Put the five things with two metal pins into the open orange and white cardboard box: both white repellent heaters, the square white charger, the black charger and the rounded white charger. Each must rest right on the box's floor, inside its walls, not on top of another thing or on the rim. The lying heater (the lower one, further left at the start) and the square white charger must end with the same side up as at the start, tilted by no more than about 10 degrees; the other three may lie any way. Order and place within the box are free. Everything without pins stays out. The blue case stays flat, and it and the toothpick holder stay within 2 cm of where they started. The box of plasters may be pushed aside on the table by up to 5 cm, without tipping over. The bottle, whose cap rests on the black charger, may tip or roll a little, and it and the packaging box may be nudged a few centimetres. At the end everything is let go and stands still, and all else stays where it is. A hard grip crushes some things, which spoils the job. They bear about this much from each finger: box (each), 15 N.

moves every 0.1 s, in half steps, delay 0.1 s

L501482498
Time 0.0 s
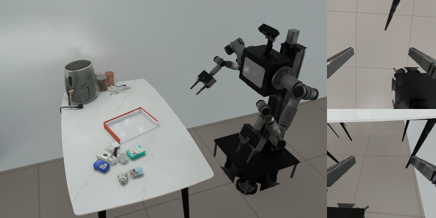C534 R558807767429562467460502592092e666785832 L615804576472595488460500592092e671789591 E500534

R497496501 L501466498500502500500
R497496501 L504438476500508500500
L510416456500512500500
L514418430499516502500
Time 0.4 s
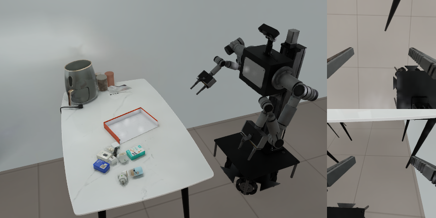C534 R558807767429563467460502592092e666785832 L616792570471595489465500594092e666782584 E500534

L519426408500518504500e509436411
L521442396500516504500e538440403
L524452389499518502500
L525462393499516502500
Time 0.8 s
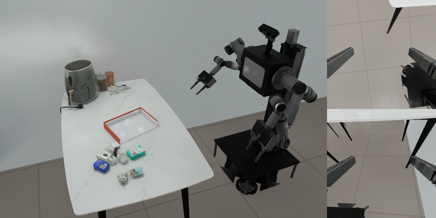C534 R558807767429563467460502592092e666785832 L620780551468594493478500598092e668770569 E500534

L523470397499512502500
L517482427500506500500e548462453
L513490453e537474468
L507498479
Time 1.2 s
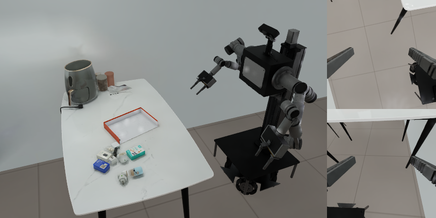C534 R558807767429563467460502592092e666785832 L625773532466594494485501599092e677761557 E500534

hold
hold
hold
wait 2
E682520
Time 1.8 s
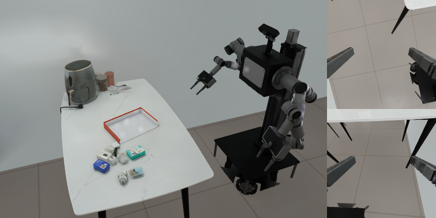C534 R558807767429563467460502592092e666785832 L626773531466594494485501599092e679760556 E504534

E682520
E635508
E565501
E516500
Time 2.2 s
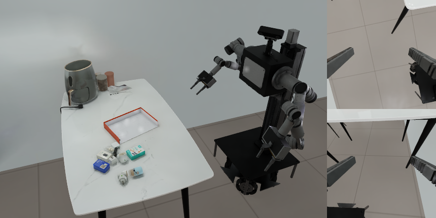C534 R558807767429563467460502592092e666785832 L626773531466594494485501599092e679760556 E534538

hold
hold
B505501496
B510501492
B515502488
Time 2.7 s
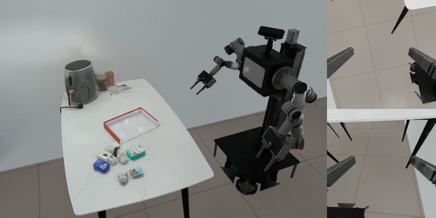C534 R558807767429563467460502592092e666785832 L625773531466594494485501599092e678760555 E536538

B518503487
B518503486
B518503485
B518503485
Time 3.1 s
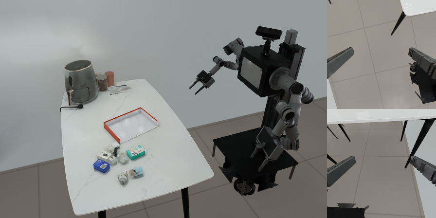C534 R555807768428563470463502593092e665785830 L615773530466594495488501599092e669760554 E536538

B518503485
B518504485
B518504485
B518504485
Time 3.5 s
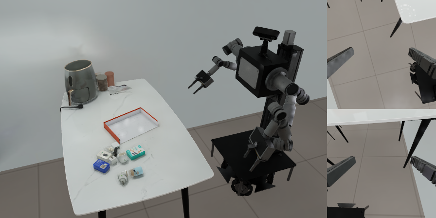C534 R553807770427563472466502594092e664785828 L605773530466594496491501600092e660760552 E536538

B518503485
B518503485
B518503485
B518504485
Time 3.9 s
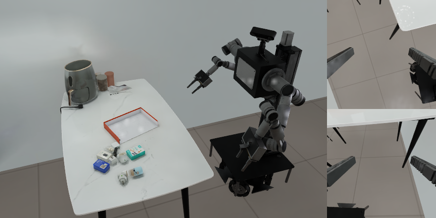C534 R550807772427563474468502595092e664785827 L597773530466594497494501600092e652760550 E536538

B518504485
B518504485
B518503485
B518503485
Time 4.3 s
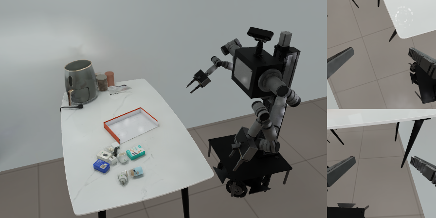C534 R548807773426563476471502596092e663785825 L587773531466594498497501600092e642760549 E536538

B518503485
B518503485
B518503485
B517503485
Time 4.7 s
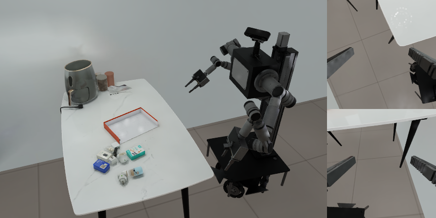C534 R546807775425563478474502597092e662785823 L577773531466594499500501600092e633760548 E536538

B517503485
B517503485
B518503485
B518503485
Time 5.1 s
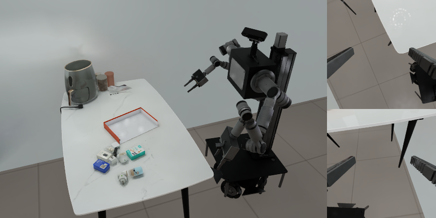C534 R543807777424563481477502597092e661785821 L567773533466594500503501600092e624760548 E536538

B518503485
B518503485
B518503485
B518503485
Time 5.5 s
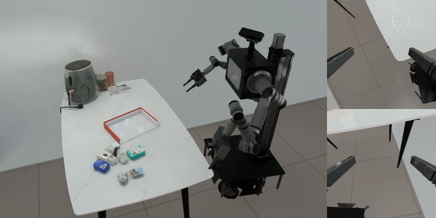C534 R541807779424563483480502598092e660785819 L557773534466594501506501600092e614760547 E536538

B518502485
B518502485
B518502485
B518502485
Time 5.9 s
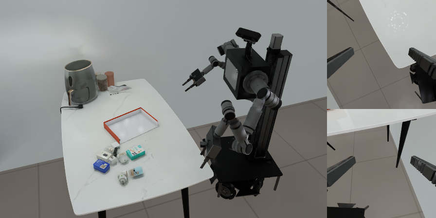C534 R539807781423563486483502599092e660785818 L547773535466594502510501600092e605760547 E536538

B518502485
B518501485
B518501485
B519501485
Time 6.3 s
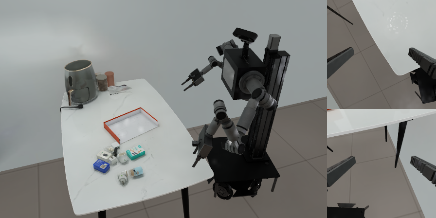C534 R537807783423563488486502599092e659785816 L538773537466594504513501599092e596760547 E536538

B519502485
B519502485
B518502485
B518502485
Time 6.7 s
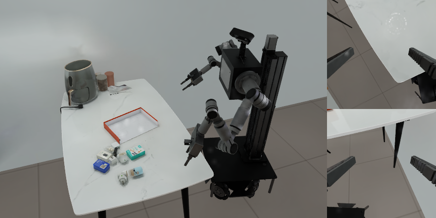C534 R535807785423563491490502599092e657785814 L527773540466594505516501599092e585760547 E536538

B518502485
B518502485
B518501485
B518501485
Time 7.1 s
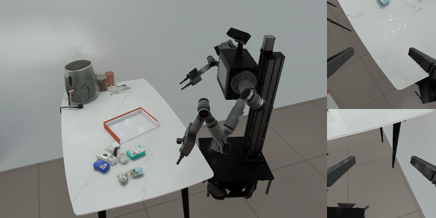C534 R533807788422563493493502600092e656785813 L517773542466594506519501598092e576760548 E536538

B518501485
B519502485
B519502485
B519502485
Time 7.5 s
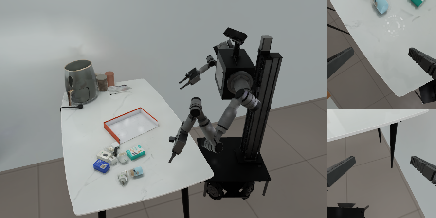C534 R531807790422563495496502600092e655785811 L509773545466594507522501598092e567760549 E536538

B518502485
B518502485
B518502485
B518502485
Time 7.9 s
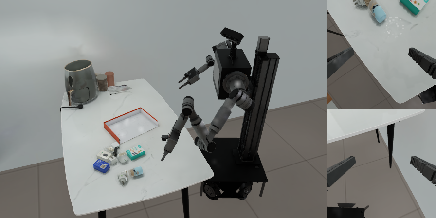C534 R529807792422563498499502600092e654785810 L499773548467594508525501597092e558760551 E536538

B518501485
B518501485
B519501485
B519502485
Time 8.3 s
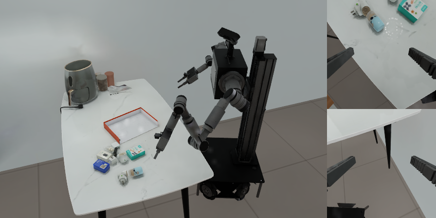C534 R528807795422563500502502600092e653785808 L490773552467594509528501596092e549760552 E536538

B519502485
B518502485
B518502485
B518502485
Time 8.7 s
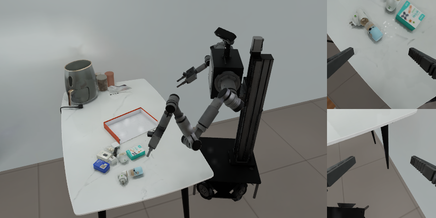C534 R526807797422563502505502600092e651785807 L481773555467594510531501595092e539760554 E536538

B518502485
B519502485
B519502485
B519502485
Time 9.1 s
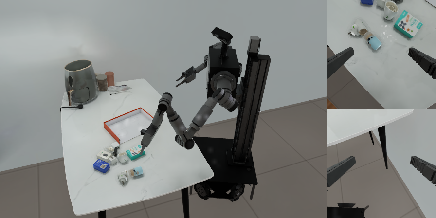C534 R524807800422563505508502600092e650785805 L472773559468594511534501594092e530760556 E536538

B518502485
B518502485
B518501485
B518501485
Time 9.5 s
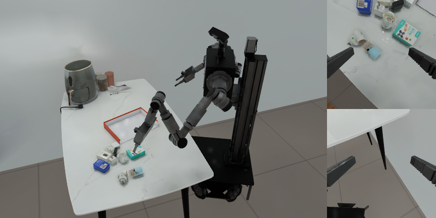C534 R523807802422563507511502599092e649785804 L463773564468594512537501593092e521760559 E536538

B519502485
B519502485
B519502485
B518502485
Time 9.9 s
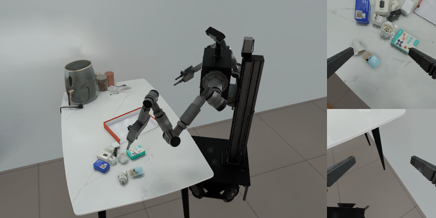C534 R521807805423563510514502599092e647785803 L454773568468594513540501592092e512760562 E536538

B518502485
B518502485
B518502485
B519502485
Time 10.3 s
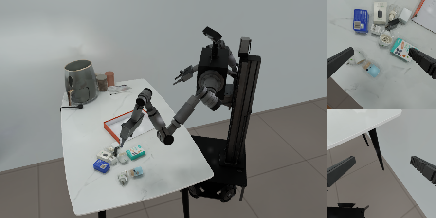C534 R520807808423563512518502598092e645785801 L444773574469594514543501590092e502760565 E536538

B519502485
B519502485
B518502485
B513501489
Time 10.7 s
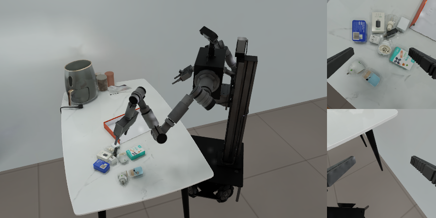C534 R519807810423563515520502598092e644785800 L436773579469594515545501589092e495760568 E536538

B508500493
hold
hold
hold
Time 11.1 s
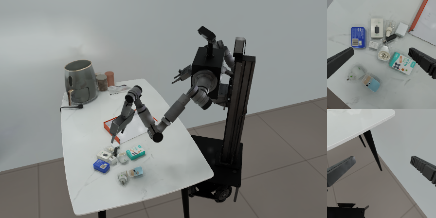C534 R518807812424563516522502598092e643785800 L432773581469594515547501588092e490760570 E536538

hold
hold
L504514502499504497473
L508530501497508492473
L517556501489516480484
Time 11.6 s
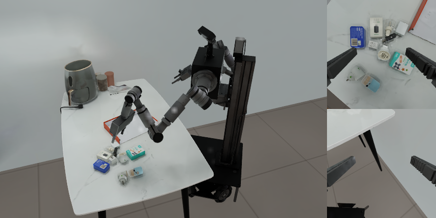C534 R518807812424563516522502597092e644785800 L433775582471595515548501588076e490761570 E536538

L523576503483524473495
L519582501479526472500
L515582500477526471500
L511562500484518480500
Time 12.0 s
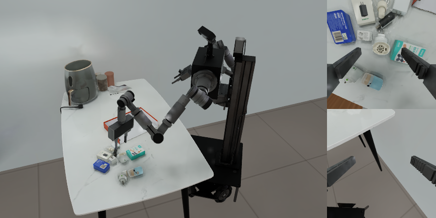C534 R518807812424563516522502597092e644785800 L437792583493600506564500577067e491762569 E536538

L504540500493508491500
L501520498497504497500
L500504500
hold
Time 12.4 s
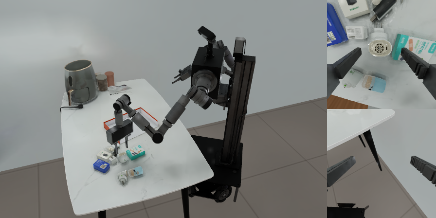C534 R518807812424563516522502597092e644785800 L437799583500600501568500573067e492763570 E536538

hold
L502518496
L501536492500498500500
L502542494
L501542498
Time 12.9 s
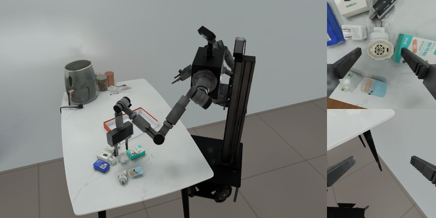C534 R518807812424563516522502597092e644785800 L437804582500600500568500573067e493765569 E536538

L503532499
L503522499
L500510500
hold
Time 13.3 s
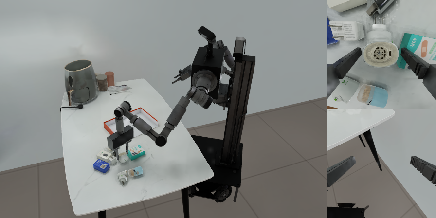C534 R518807812424563516522502597092e644785800 L438810581500600500568500573067e496768569 E536538

hold
hold
L500500500500500500471
L500500500500500500471
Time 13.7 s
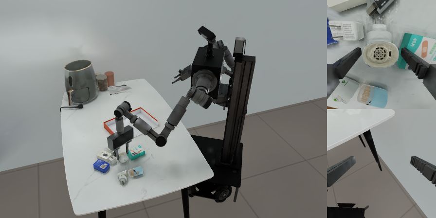C534 R518807812424563516522502597092e644785800 L438810581500600500568500573056e496768569 E536538

L500500500500500500482
L500500500500500500488
L500500500500500500488
L500500500500500500488
L500484500
L500468500
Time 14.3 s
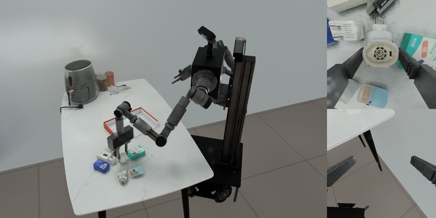C534 R518807812424563516522502597092e644785800 L438809581500600500568500573051e495767569 E536538

L498444510
L498426521
L495442565
L492464607
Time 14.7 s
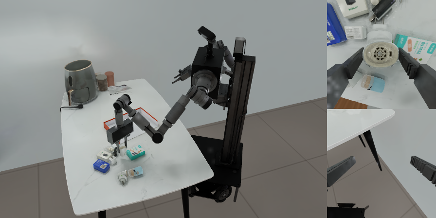C534 R518807812424563516522502597092e644785800 L438798586500600500568500574051e490763572 E536538

L489482630
L490494639
L490498643
L491498641
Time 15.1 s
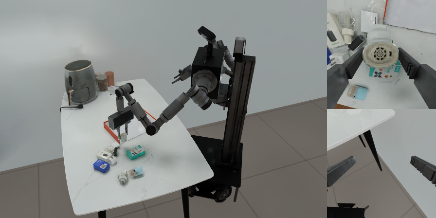C534 R518807812424563516522502598092e644785800 L436795613500600500568500573051e482762590 E536538

L492498640
L492498640
L492504640
L492512640
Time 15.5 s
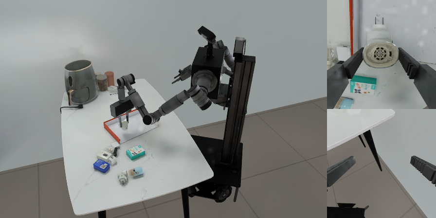C534 R518807812424563516522502597092e644785800 L434795644500600500568500573051e478760611 E536538

L492532618
L496552598
L498550551
L500544515
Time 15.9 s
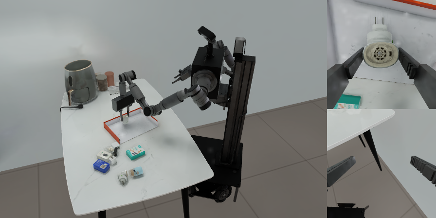C534 R518807812424563516522502597092e644785800 L432803667500600501568500573051e478757625 E536538

L499532502
L501520498
L500510500
hold
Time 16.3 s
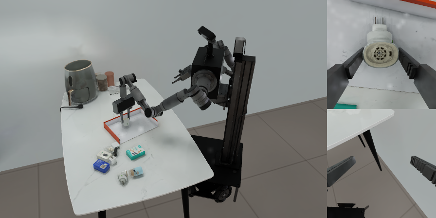C534 R519807812424563516523502597092e644785800 L432809669500600501568499573051e479760626 E536538

hold
hold
L500500500498500499516
L500500500498500499516
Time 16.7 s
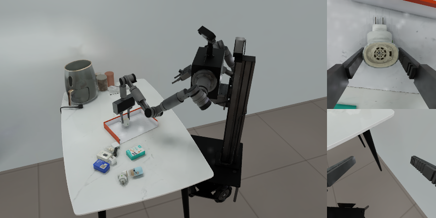C534 R519807812424563516523502597092e644785800 L432809668500600500568500573054e480760626 E536538

L500498500500500500509
hold
hold
hold
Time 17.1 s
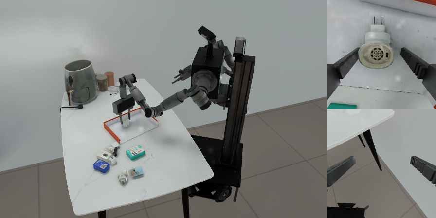C534 R519807812424563516523502597092e644785800 L432809668500600500568500573066e479760626 E536538

L500484500
L500468500
L502460475500502500500
L504458448
L506476405500508500500
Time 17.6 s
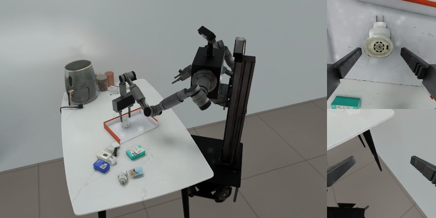C534 R519807812424563516523502597092e644785800 L433803665500600500569500572066e478759624 E536538

L508494376500514500500
L510502364498516499500
L511502362498520499500
L510502359499520497500
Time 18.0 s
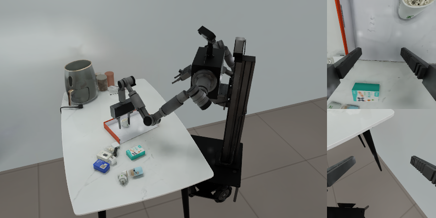C534 R519807812424563516523502597092e644785800 L434800639500600500577500564066e479763605 E536538

L511502362500520500500
L511500364500522500500
L510502364498524499500
L511500364498524499500
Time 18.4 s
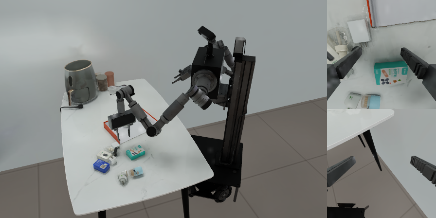C534 R519807812424563516523502597092e644785800 L437800609500600500587500549066e485764583 E536538

L511500364500522500500
L511500362500522500500
L511500362498522499500
L511500364498520499500
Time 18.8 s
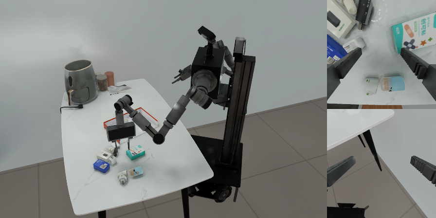C534 R519807812424563516523502597092e644785800 L439800580500600499595500531066e494759563 E536538

L512498365500518500500
L513496369500514500500
L510496375500512500500
L508496408500508500500
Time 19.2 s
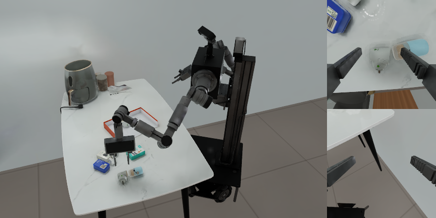C534 R519807812424563516522502597092e644785800 L441800551500600499599500517066e503752550 E536538

L505496440500504500500
L503498473
L500498494
hold
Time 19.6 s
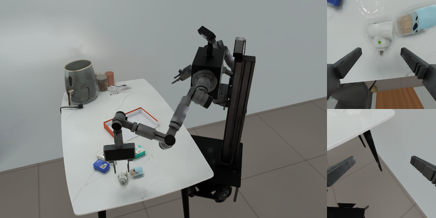C534 R518807812424563516522502597092e644785800 L443799539500600499599500514066e506748545 E536538

hold
L500514500500496500491
L499530497499494502491
L501538498
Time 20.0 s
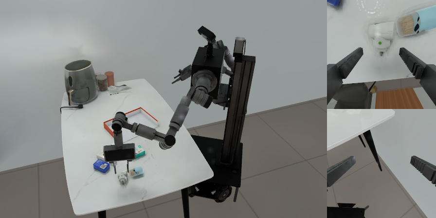C534 R518807812424563516522502597092e644785800 L443801539500600499599500516060e507749546 E536538

L502540501
L502540501
L500540500
L500538500
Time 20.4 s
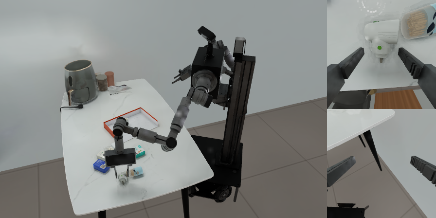C534 R518807812424563516522502597092e644785800 L442811540499600499599501517058e509754547 E536538

L500534500
L502524501
L502516501
L500508500
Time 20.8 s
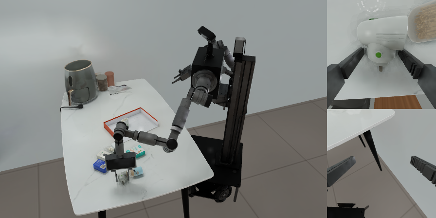C534 R518807812424563516522502597092e644785800 L443816540499600499599501517058e510756547 E536538

hold
hold
hold
L500500500500498500471
L500500500500498500471
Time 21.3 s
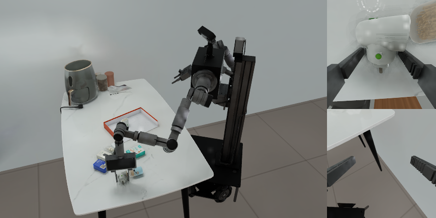C534 R518807812424563516522502597092e644785800 L443816539499600499599501517047e510757547 E536538

L500500500501500498482
L500500500500500500489
L500498500500500500489
L500500500500500500489
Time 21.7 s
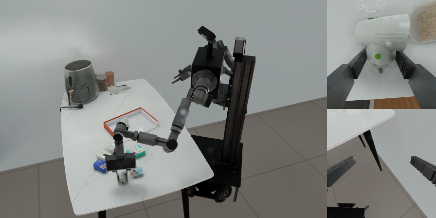C534 R518807812424563516522502597092e644785800 L442816539500600499599501517041e509757547 E536538

L498484499
L500468500
L499442502
L500422504
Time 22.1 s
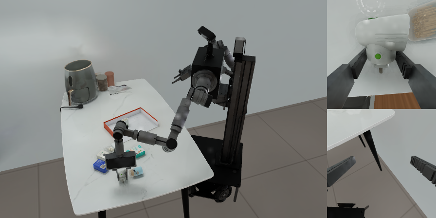C534 R518807812424563516522502597092e644785800 L443812540500600499599500517041e509755547 E536538

L500438541
L503462577
L507484609
L506496630
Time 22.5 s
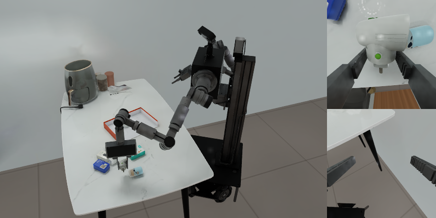C534 R518807812424563516522502597092e643785800 L443800551499600499598501518041e505754549 E536538

L507502639
L508500638
L510500638
L507500639
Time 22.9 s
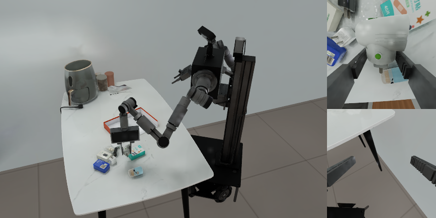C534 R518807812424563516522502597092e643785800 L445800581500600499598500518041e498761560 E536538

L507500639
L507498639
L507498639
L507498639
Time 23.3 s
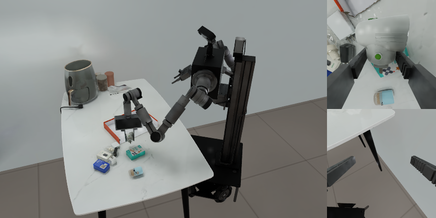C534 R518807812424563516522502597092e643785800 L447801611500600499598500518041e489766578 E536538

L508500642
L509500640503502499490
L508498638
L507498639
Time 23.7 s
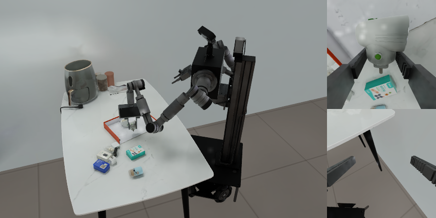C534 R518807812424563516522502597092e644785800 L449801641500600500598500518041e482767600 E536538

L507506639
L508514638
L508536616
L506554589
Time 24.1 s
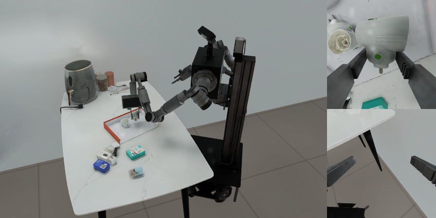C534 R518807812424563516522502597092e644785800 L450804671500600500599500517041e481764621 E536538

L504554547
L503544514
L499530502
L500520500
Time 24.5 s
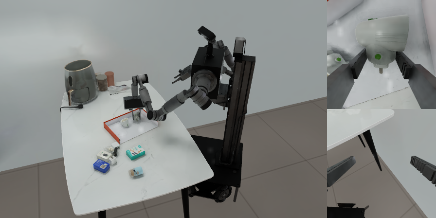C534 R519807812424563516522502597092e644785800 L450813680500600501599500517041e483766627 E536538

L500510500
L501504498
hold
hold
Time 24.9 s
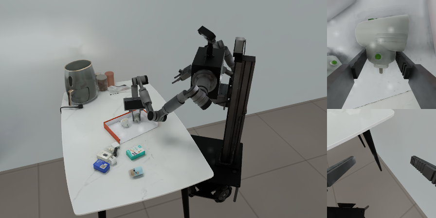C534 R519807812424563516522502597092e644785800 L450815680500600501599500517041e484767626 E536538

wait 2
L500500500500500500538
L502500501500500500538
L502500501500500500528
L500500500500500500514
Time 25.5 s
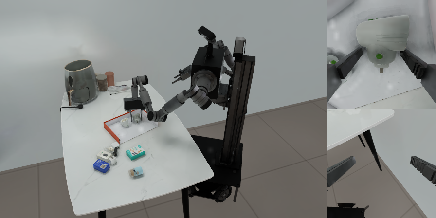C534 R519807812424563516522502597092e644785800 L450816680500600500599500517070e484767626 E536538

hold
hold
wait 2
L500486500
L500470500
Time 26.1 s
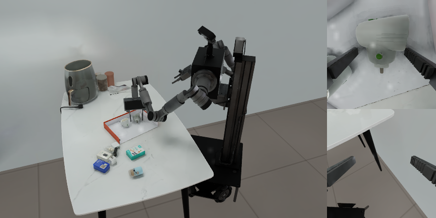C534 R519807812424563516522502597092e644785800 L450815680500600500599500517078e483767627 E536538

L497446497
L496424494
L484434461500510500500
L472450430500522500500
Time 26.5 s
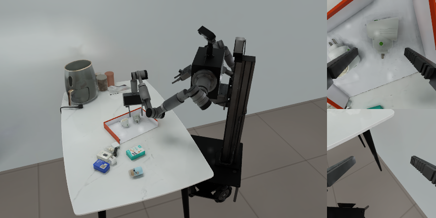C534 R519807812424563516523502597092e644785800 L449801676500600501599500513078e480761625 E536538

L466470410500534500500
L460486402500544500500
L459496399499548502500
L462498404499550502500
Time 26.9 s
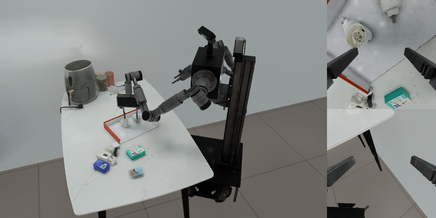C534 R519807812424563516523502597092e644785800 L442798658501600500599499485078e476758612 E536538

L463500405500550500500
L463500405500550500500
L464502403500550500500
L462504402500548500500
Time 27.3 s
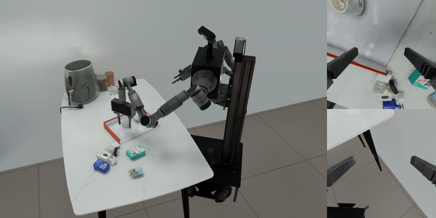C534 R519807812424563516522502597092e644785800 L435798638500600500585500447078e476754594 E536538

L463506405500542500500
L464506408500534500500
L474506433499522502500
L483504456499512502500
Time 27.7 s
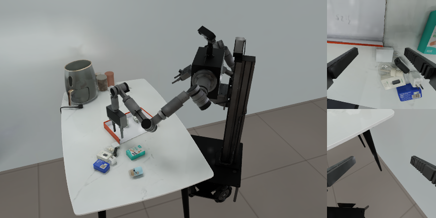C534 R519807812424563516522502597092e644785800 L426799617499600500564500424078e478749580 E536538

L492502477
L498500495
hold
hold
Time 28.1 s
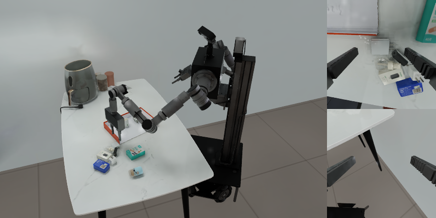C534 R518807812424563516522502597092e644785800 L426799614499600500562500422078e479748578 E536538

L502514494
L505528489501502498500
L505538493
L501542498
L502544501
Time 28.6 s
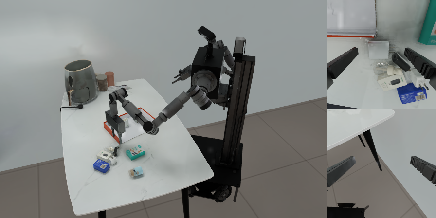C534 R518807812424563516522502597092e644785800 L426806613500600500561500421078e480751577 E536538

L502544501
L500540500
L500536500
L500526500
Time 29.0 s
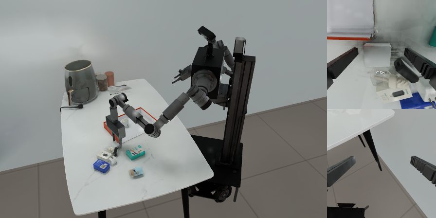C534 R518807812424563516522502597092e644785800 L426815613500600500562500421078e482755576 E536538

L501516498
L500508500
hold
hold
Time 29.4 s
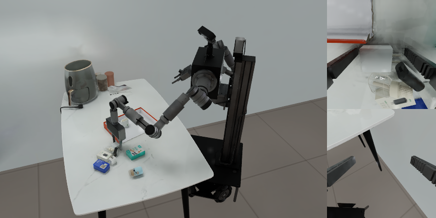C534 R518807812424563516522502597092e644785800 L426817613500600500562500421078e483756576 E536538

hold
L500500500500502500472
L500500500500500500472
L500500500500500500482
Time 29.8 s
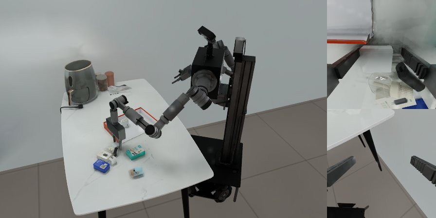C534 R518807812424563516522502597092e644785800 L426817613500600500561500421065e483756576 E536538

L500500500500500500488
L500500500500500500488
L500500500500500500488
L500484500
L500468500
L500440500
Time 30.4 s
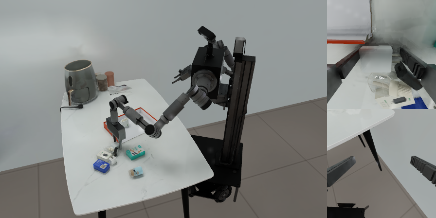C534 R518807812424563516522502597092e644785800 L426816613500600500561500421063e482755577 E536538

L501418503
L521436533
L540460560
L560482590
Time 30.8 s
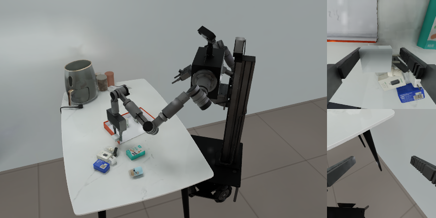C534 R518807812424563516522502597092e644785800 L429802617500600500562500421062e480752579 E536538

L572494608
L578500615
L578502615
L578502615
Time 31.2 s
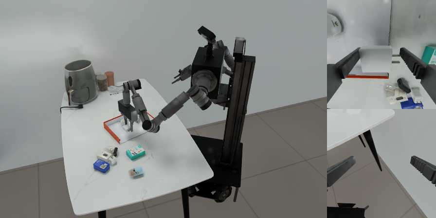C534 R518807812424563516522502597092e644785800 L445800640500600500562500422062e478757591 E536538

L579500613
L579510613
L577520612
L563540593
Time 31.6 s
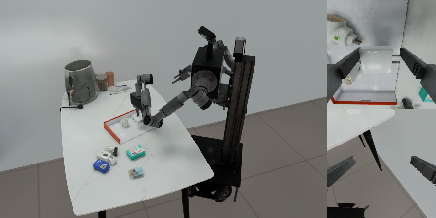C534 R518807812424563516522502597092e644785800 L462802665500600500562500421062e479763609 E536538

L548558572
L528556537
L509546510e527536509
L502532501e525530508
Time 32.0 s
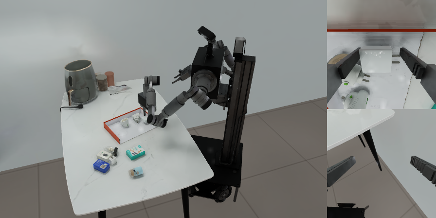C534 R518807812424563516522502597092e644785800 L471813677500600500561500421062e484769619 E536538

L502522501
L500510500
hold
hold
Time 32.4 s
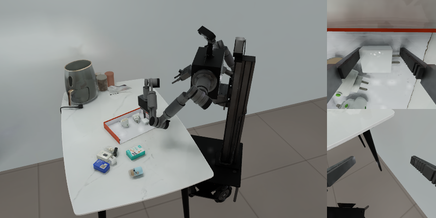C534 R518807812424563516522502597092e644785800 L471816677500600500561500421062e486773619 E536538

hold
L500500500499500502516
L500500500499500502516
L500500500500500500509
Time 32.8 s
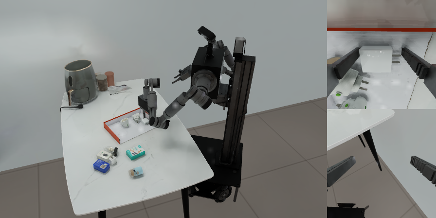C534 R518807812424563516522502597092e644785800 L471816677500600500561500421073e486773619 E536538

hold
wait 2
L500486500
L500472500
L491448485500498500500
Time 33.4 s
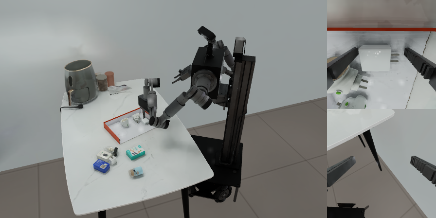C534 R518807812424563516522502597092e644785800 L471815677500600500561500421077e486772620 E536538

L485432468500494500500
L468444437500480500500e488486478
L455460410500466500500
L454478401500458500500
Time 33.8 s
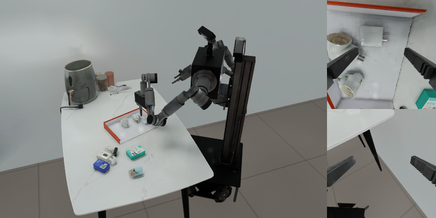C534 R519807812424563516522502597092e644785800 L466803667500600500569500428077e483769617 E536538

L454490401500454500500
L455496404500450500500
L456500406497450501500e501494429
L457500409498448499500e501490429
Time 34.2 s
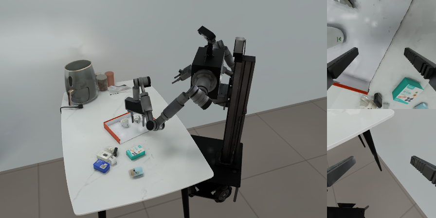C534 R519807812424563516522502597092e644785800 L455800646500600500590500457077e483769604 E536538

L457500409500446500500
L457500409500446500500
L457500409500446500500
L457500411499446502500
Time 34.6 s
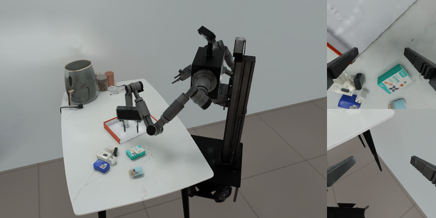C534 R519807812424563516522502597092e644785800 L446800626500600500600500497077e484767591 E536538

L459500412500446500500
L458500407500446500500
L456500406500448500500
L454498406500450500500
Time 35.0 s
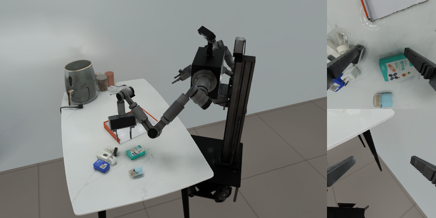C534 R519807812424563516522502597092e644785800 L436801606500600500593500538077e485765583 E536538

L453496403500452500500
L455496404500460500500
L456494406498466499500
L467494432497476501500
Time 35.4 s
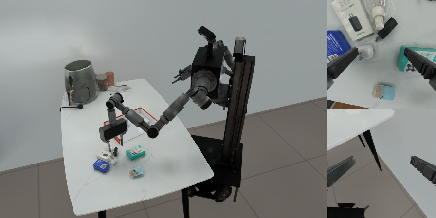C534 R519807812424563516522502597092e644785800 L426800585501600500575499567077e484759577 E536538

L479494457499486502500
L489496480
L497498497
hold
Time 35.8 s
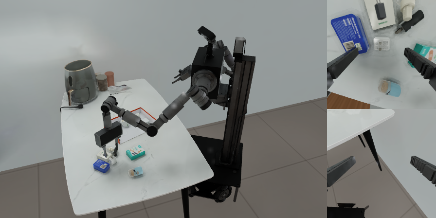C534 R518807812424563516522502597092e644785800 L423799577501600499567500574077e484754574 E536538

hold
L502516501502500501475
L506532502502502501475
L506542502500502500485
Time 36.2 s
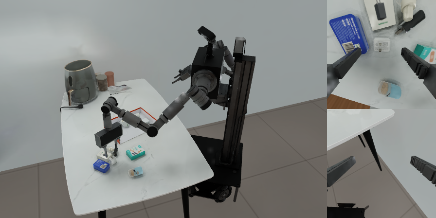C534 R518807812424563516522502597092e644785800 L423801577500600500568500574062e484755574 E536538

L502546501500500500495
L500546500
L500542500
L502530501
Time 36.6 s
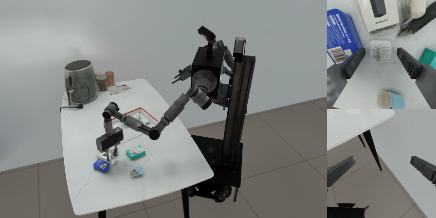C534 R518807812424563516522502597092e644785800 L423811577500600500568500573053e487760573 E536538

L502520501
L500510500
hold
hold
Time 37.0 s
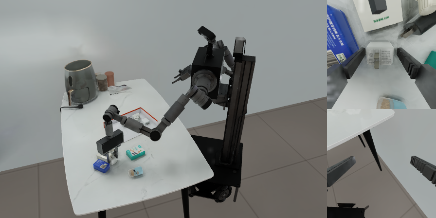C534 R518807812424563516522502597092e644785800 L423814577500600500568500573053e488762574 E536538

hold
L500500500500500500473
L500500500500500500473
L500500500500500500484
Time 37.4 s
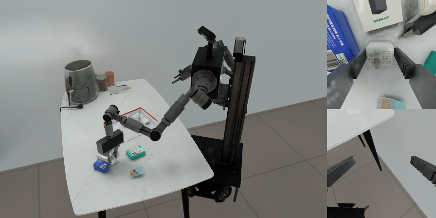C534 R518807812424563516522502597092e644785800 L423814577500600500568500573041e488762574 E536538

L500500500500500500488
L500500500500500500488
L500500500500500500488
L500486500
L500472500
L506452518
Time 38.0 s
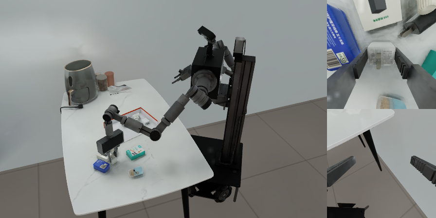C534 R518807812424563516522502597092e644785800 L423813577500600500568500573039e487761574 E536538

L512436535
L524448573
L535466605
L537482619
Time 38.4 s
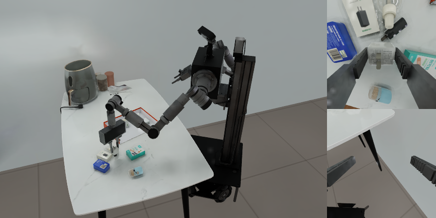C534 R518807812424563516522502597092e644785800 L427801589499600500568500574039e485761579 E536538

L540494623
L542498623
L543500622
L541502621
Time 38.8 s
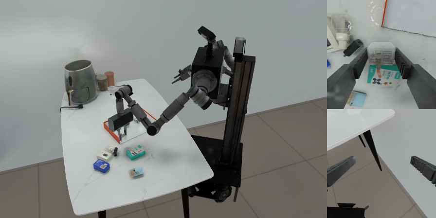C534 R518807812424563516522502597092e644785800 L436800615500600500568500574039e484767595 E536538

L541502625
L542508623
L541516621
L533534594e516516546
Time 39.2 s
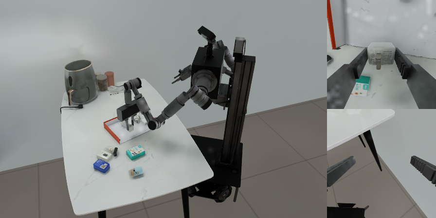C534 R518807812424563516522502597092e644785800 L445801642500600500568500574038e485772612 E536538

L523548570e518520520
L513546536
L504538510
L502528501
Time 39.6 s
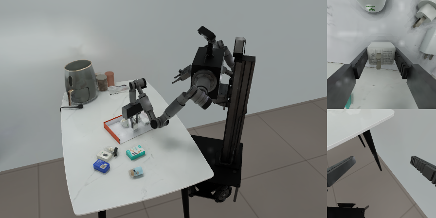C534 R519807812424563516522502597092e644785800 L449810655500600501568500573038e489775618 E536538

L500518500
L500508500
hold
hold
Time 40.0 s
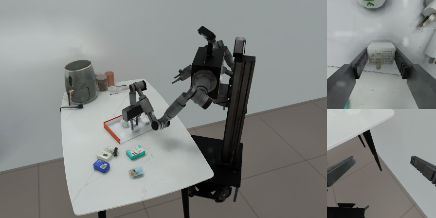C534 R519807812424563516522502597092e644785800 L449813655500600501568500573038e490777617 E536538

hold
L500500500500500500536
L500500500500500500536
L500500500500500500526
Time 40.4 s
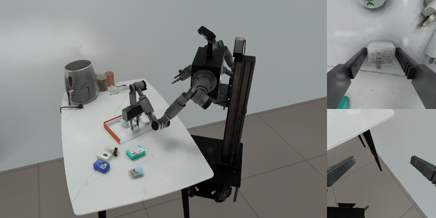C534 R519807812424563516522502597092e644785800 L449813655500600501568500573053e490777617 E536538

L500500500500500500513
hold
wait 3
L500484500
L500468500
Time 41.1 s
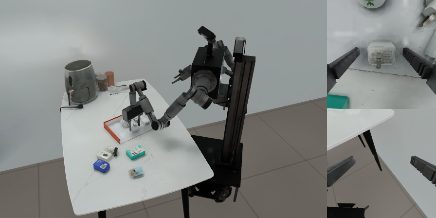C534 R519807812424563516522502597092e644785800 L449813654500600500568500573073e489777617 E536538

L489444480500496500500
L482428460500492500500
L465442427500478500500
L454460401500464500500
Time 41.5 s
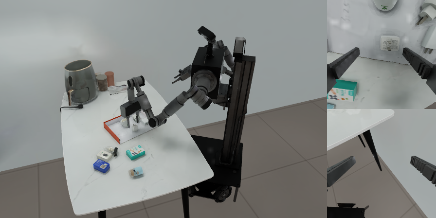C534 R519807812424563516523502597092e644785800 L446802648500600500564500577073e485771616 E536538

L452478391500456500500
L453490394500454500500e487480432
L451498393499454502500e490480431
L451502393499454502500
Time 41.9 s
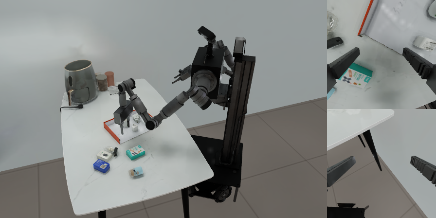C534 R519807812424563516523502597092e644785800 L436797625500600500536500593073e482766604 E536538

L454504397500458500500
L455506399500462500500
L467506424500474500500
L477506450500488500500
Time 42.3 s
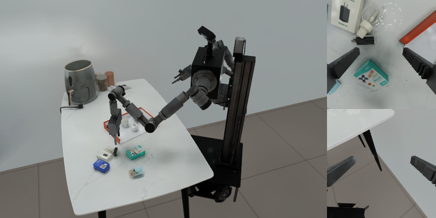C534 R519807812424563516522502597092e644785800 L427799603500600500506500600073e481762593 E536538

L488502478
L498498495
hold
hold
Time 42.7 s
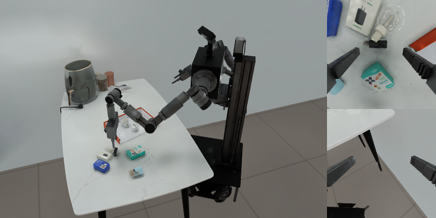C534 R518807812424563516522502597092e644785800 L425799598500600500502500600073e481761590 E536538

L496508488500506500500
L496516472500514500500
L499530480500514500500
L499542491500510500500
L502546496
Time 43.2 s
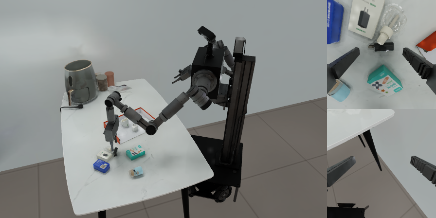C534 R518807812424563516522502597092e644785800 L424803595499600500511500599073e482762587 E536538

L501544498
L500542500
L502540501
L502528501
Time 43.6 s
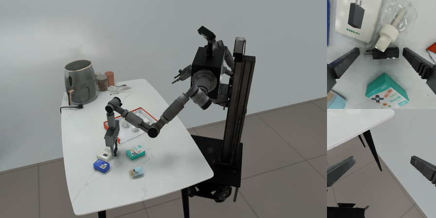C534 R518807812424563516522502597092e644785800 L424813594500600500512500599073e485766586 E536538

L500518500
L500508500
hold
hold
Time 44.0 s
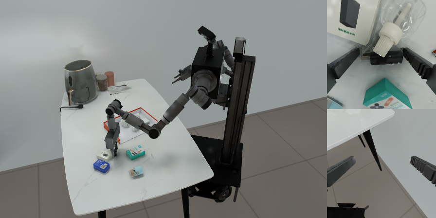C534 R518807812424563516522502597092e644785800 L424816595500600500512500599073e486768586 E536538

hold
L500500500500500500473
L501500498500500500473
L500502500500500500483
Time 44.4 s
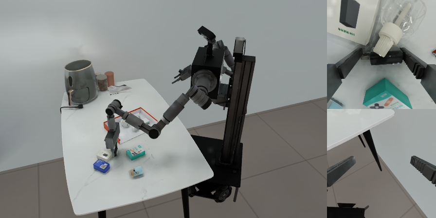C534 R518807812424563516522502597092e644785800 L424816595500600500512500599061e486768586 E536538

L500500500500500500488
L500500500500500500488
L500500500500500500488
L512492498
L525484497
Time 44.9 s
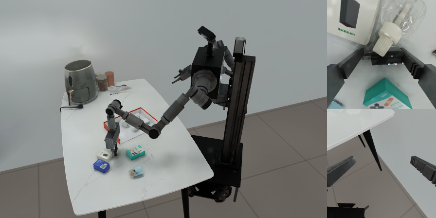C534 R518807812424563516522502597092e644785800 L424816595500600500512500599058e486768586 E536538

L520458504
L512432513
L505436556
L503448597
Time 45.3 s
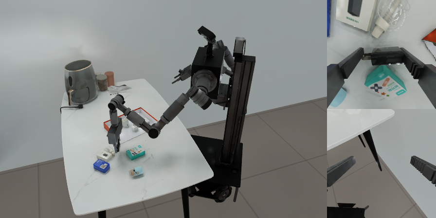C534 R518807812424563516522502597092e644785800 L429805599500600500512500599058e485766590 E536538

L504470621
L504486632
L506504632
L506518630
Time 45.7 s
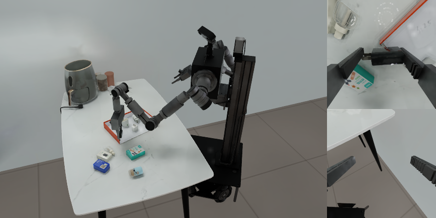C534 R518807812424563516522502598092e643785800 L429801623500600500512500599058e481765604 E536538

L504540604
L502556572
L503552536
L502542510
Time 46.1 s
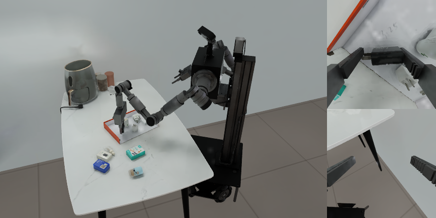C534 R518807812424563516522502597092e644785800 L430810642500600500513500599058e483768616 E536538

L502528501
L502518501
L500510500
hold
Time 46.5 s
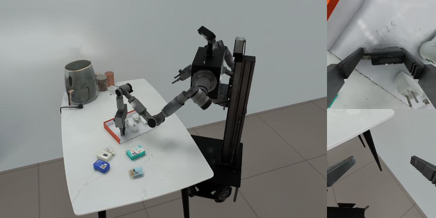C534 R519807812424563516522502597092e644785800 L430815644500600501512499599058e484770616 E536538

hold
hold
L500500500500500500525
L500500500500500500525
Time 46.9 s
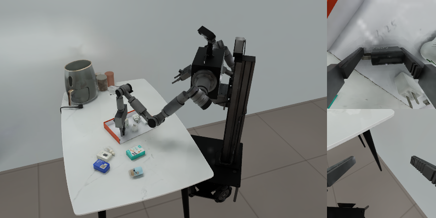C534 R519807812424563516522502597092e644785800 L430815644500600501512499599062e485771616 E536538

L500500500500500500516
hold
hold
hold
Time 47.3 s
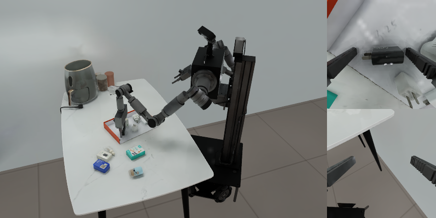C534 R519807812424563516522502597092e644785800 L430815644500600501512499599082e484770616 E536538

hold
L500484500
L500470500
L500434500
L502404501
L520394498
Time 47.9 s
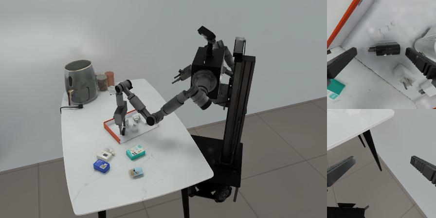C534 R519807812424563516522502597092e644785800 L430805643500600500513500599082e482766617 E536538

L540394493
L538428492
L531460493
L519482497
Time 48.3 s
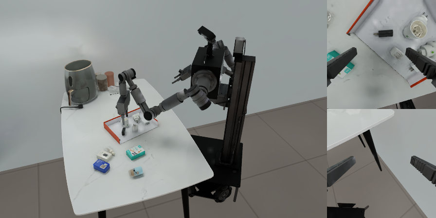C534 R519807812424563516522502597092e644785800 L438786641500600500513500599082e478760620 E536538

L504496500
hold
hold
hold
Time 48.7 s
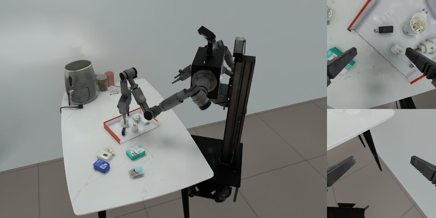C534 R519807812424563516522502597092e644785800 L439786641500600500513500599082e479760621 E536538

hold
hold
hold
hold
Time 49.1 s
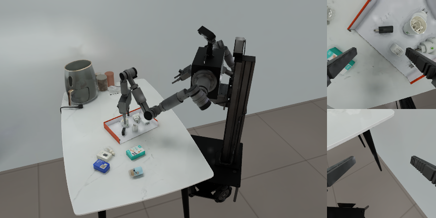C534 R519807812424563516522502597092e644785800 L439786641500600500513500599082e479760621 E536538

hold
hold
hold
hold
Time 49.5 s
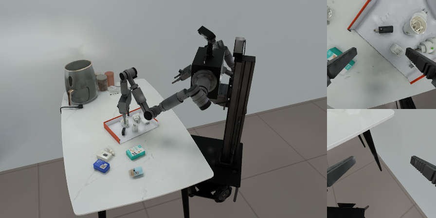C534 R519807812424563516522502597092e644785800 L439786641500600500513500599082e479760621 E536538

hold
hold
hold
hold
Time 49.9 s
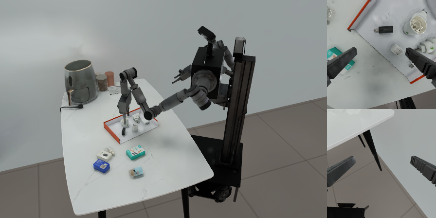C534 R519807812424563516522502597092e644785800 L439786641500600500513500599082e479760621 E536538

done
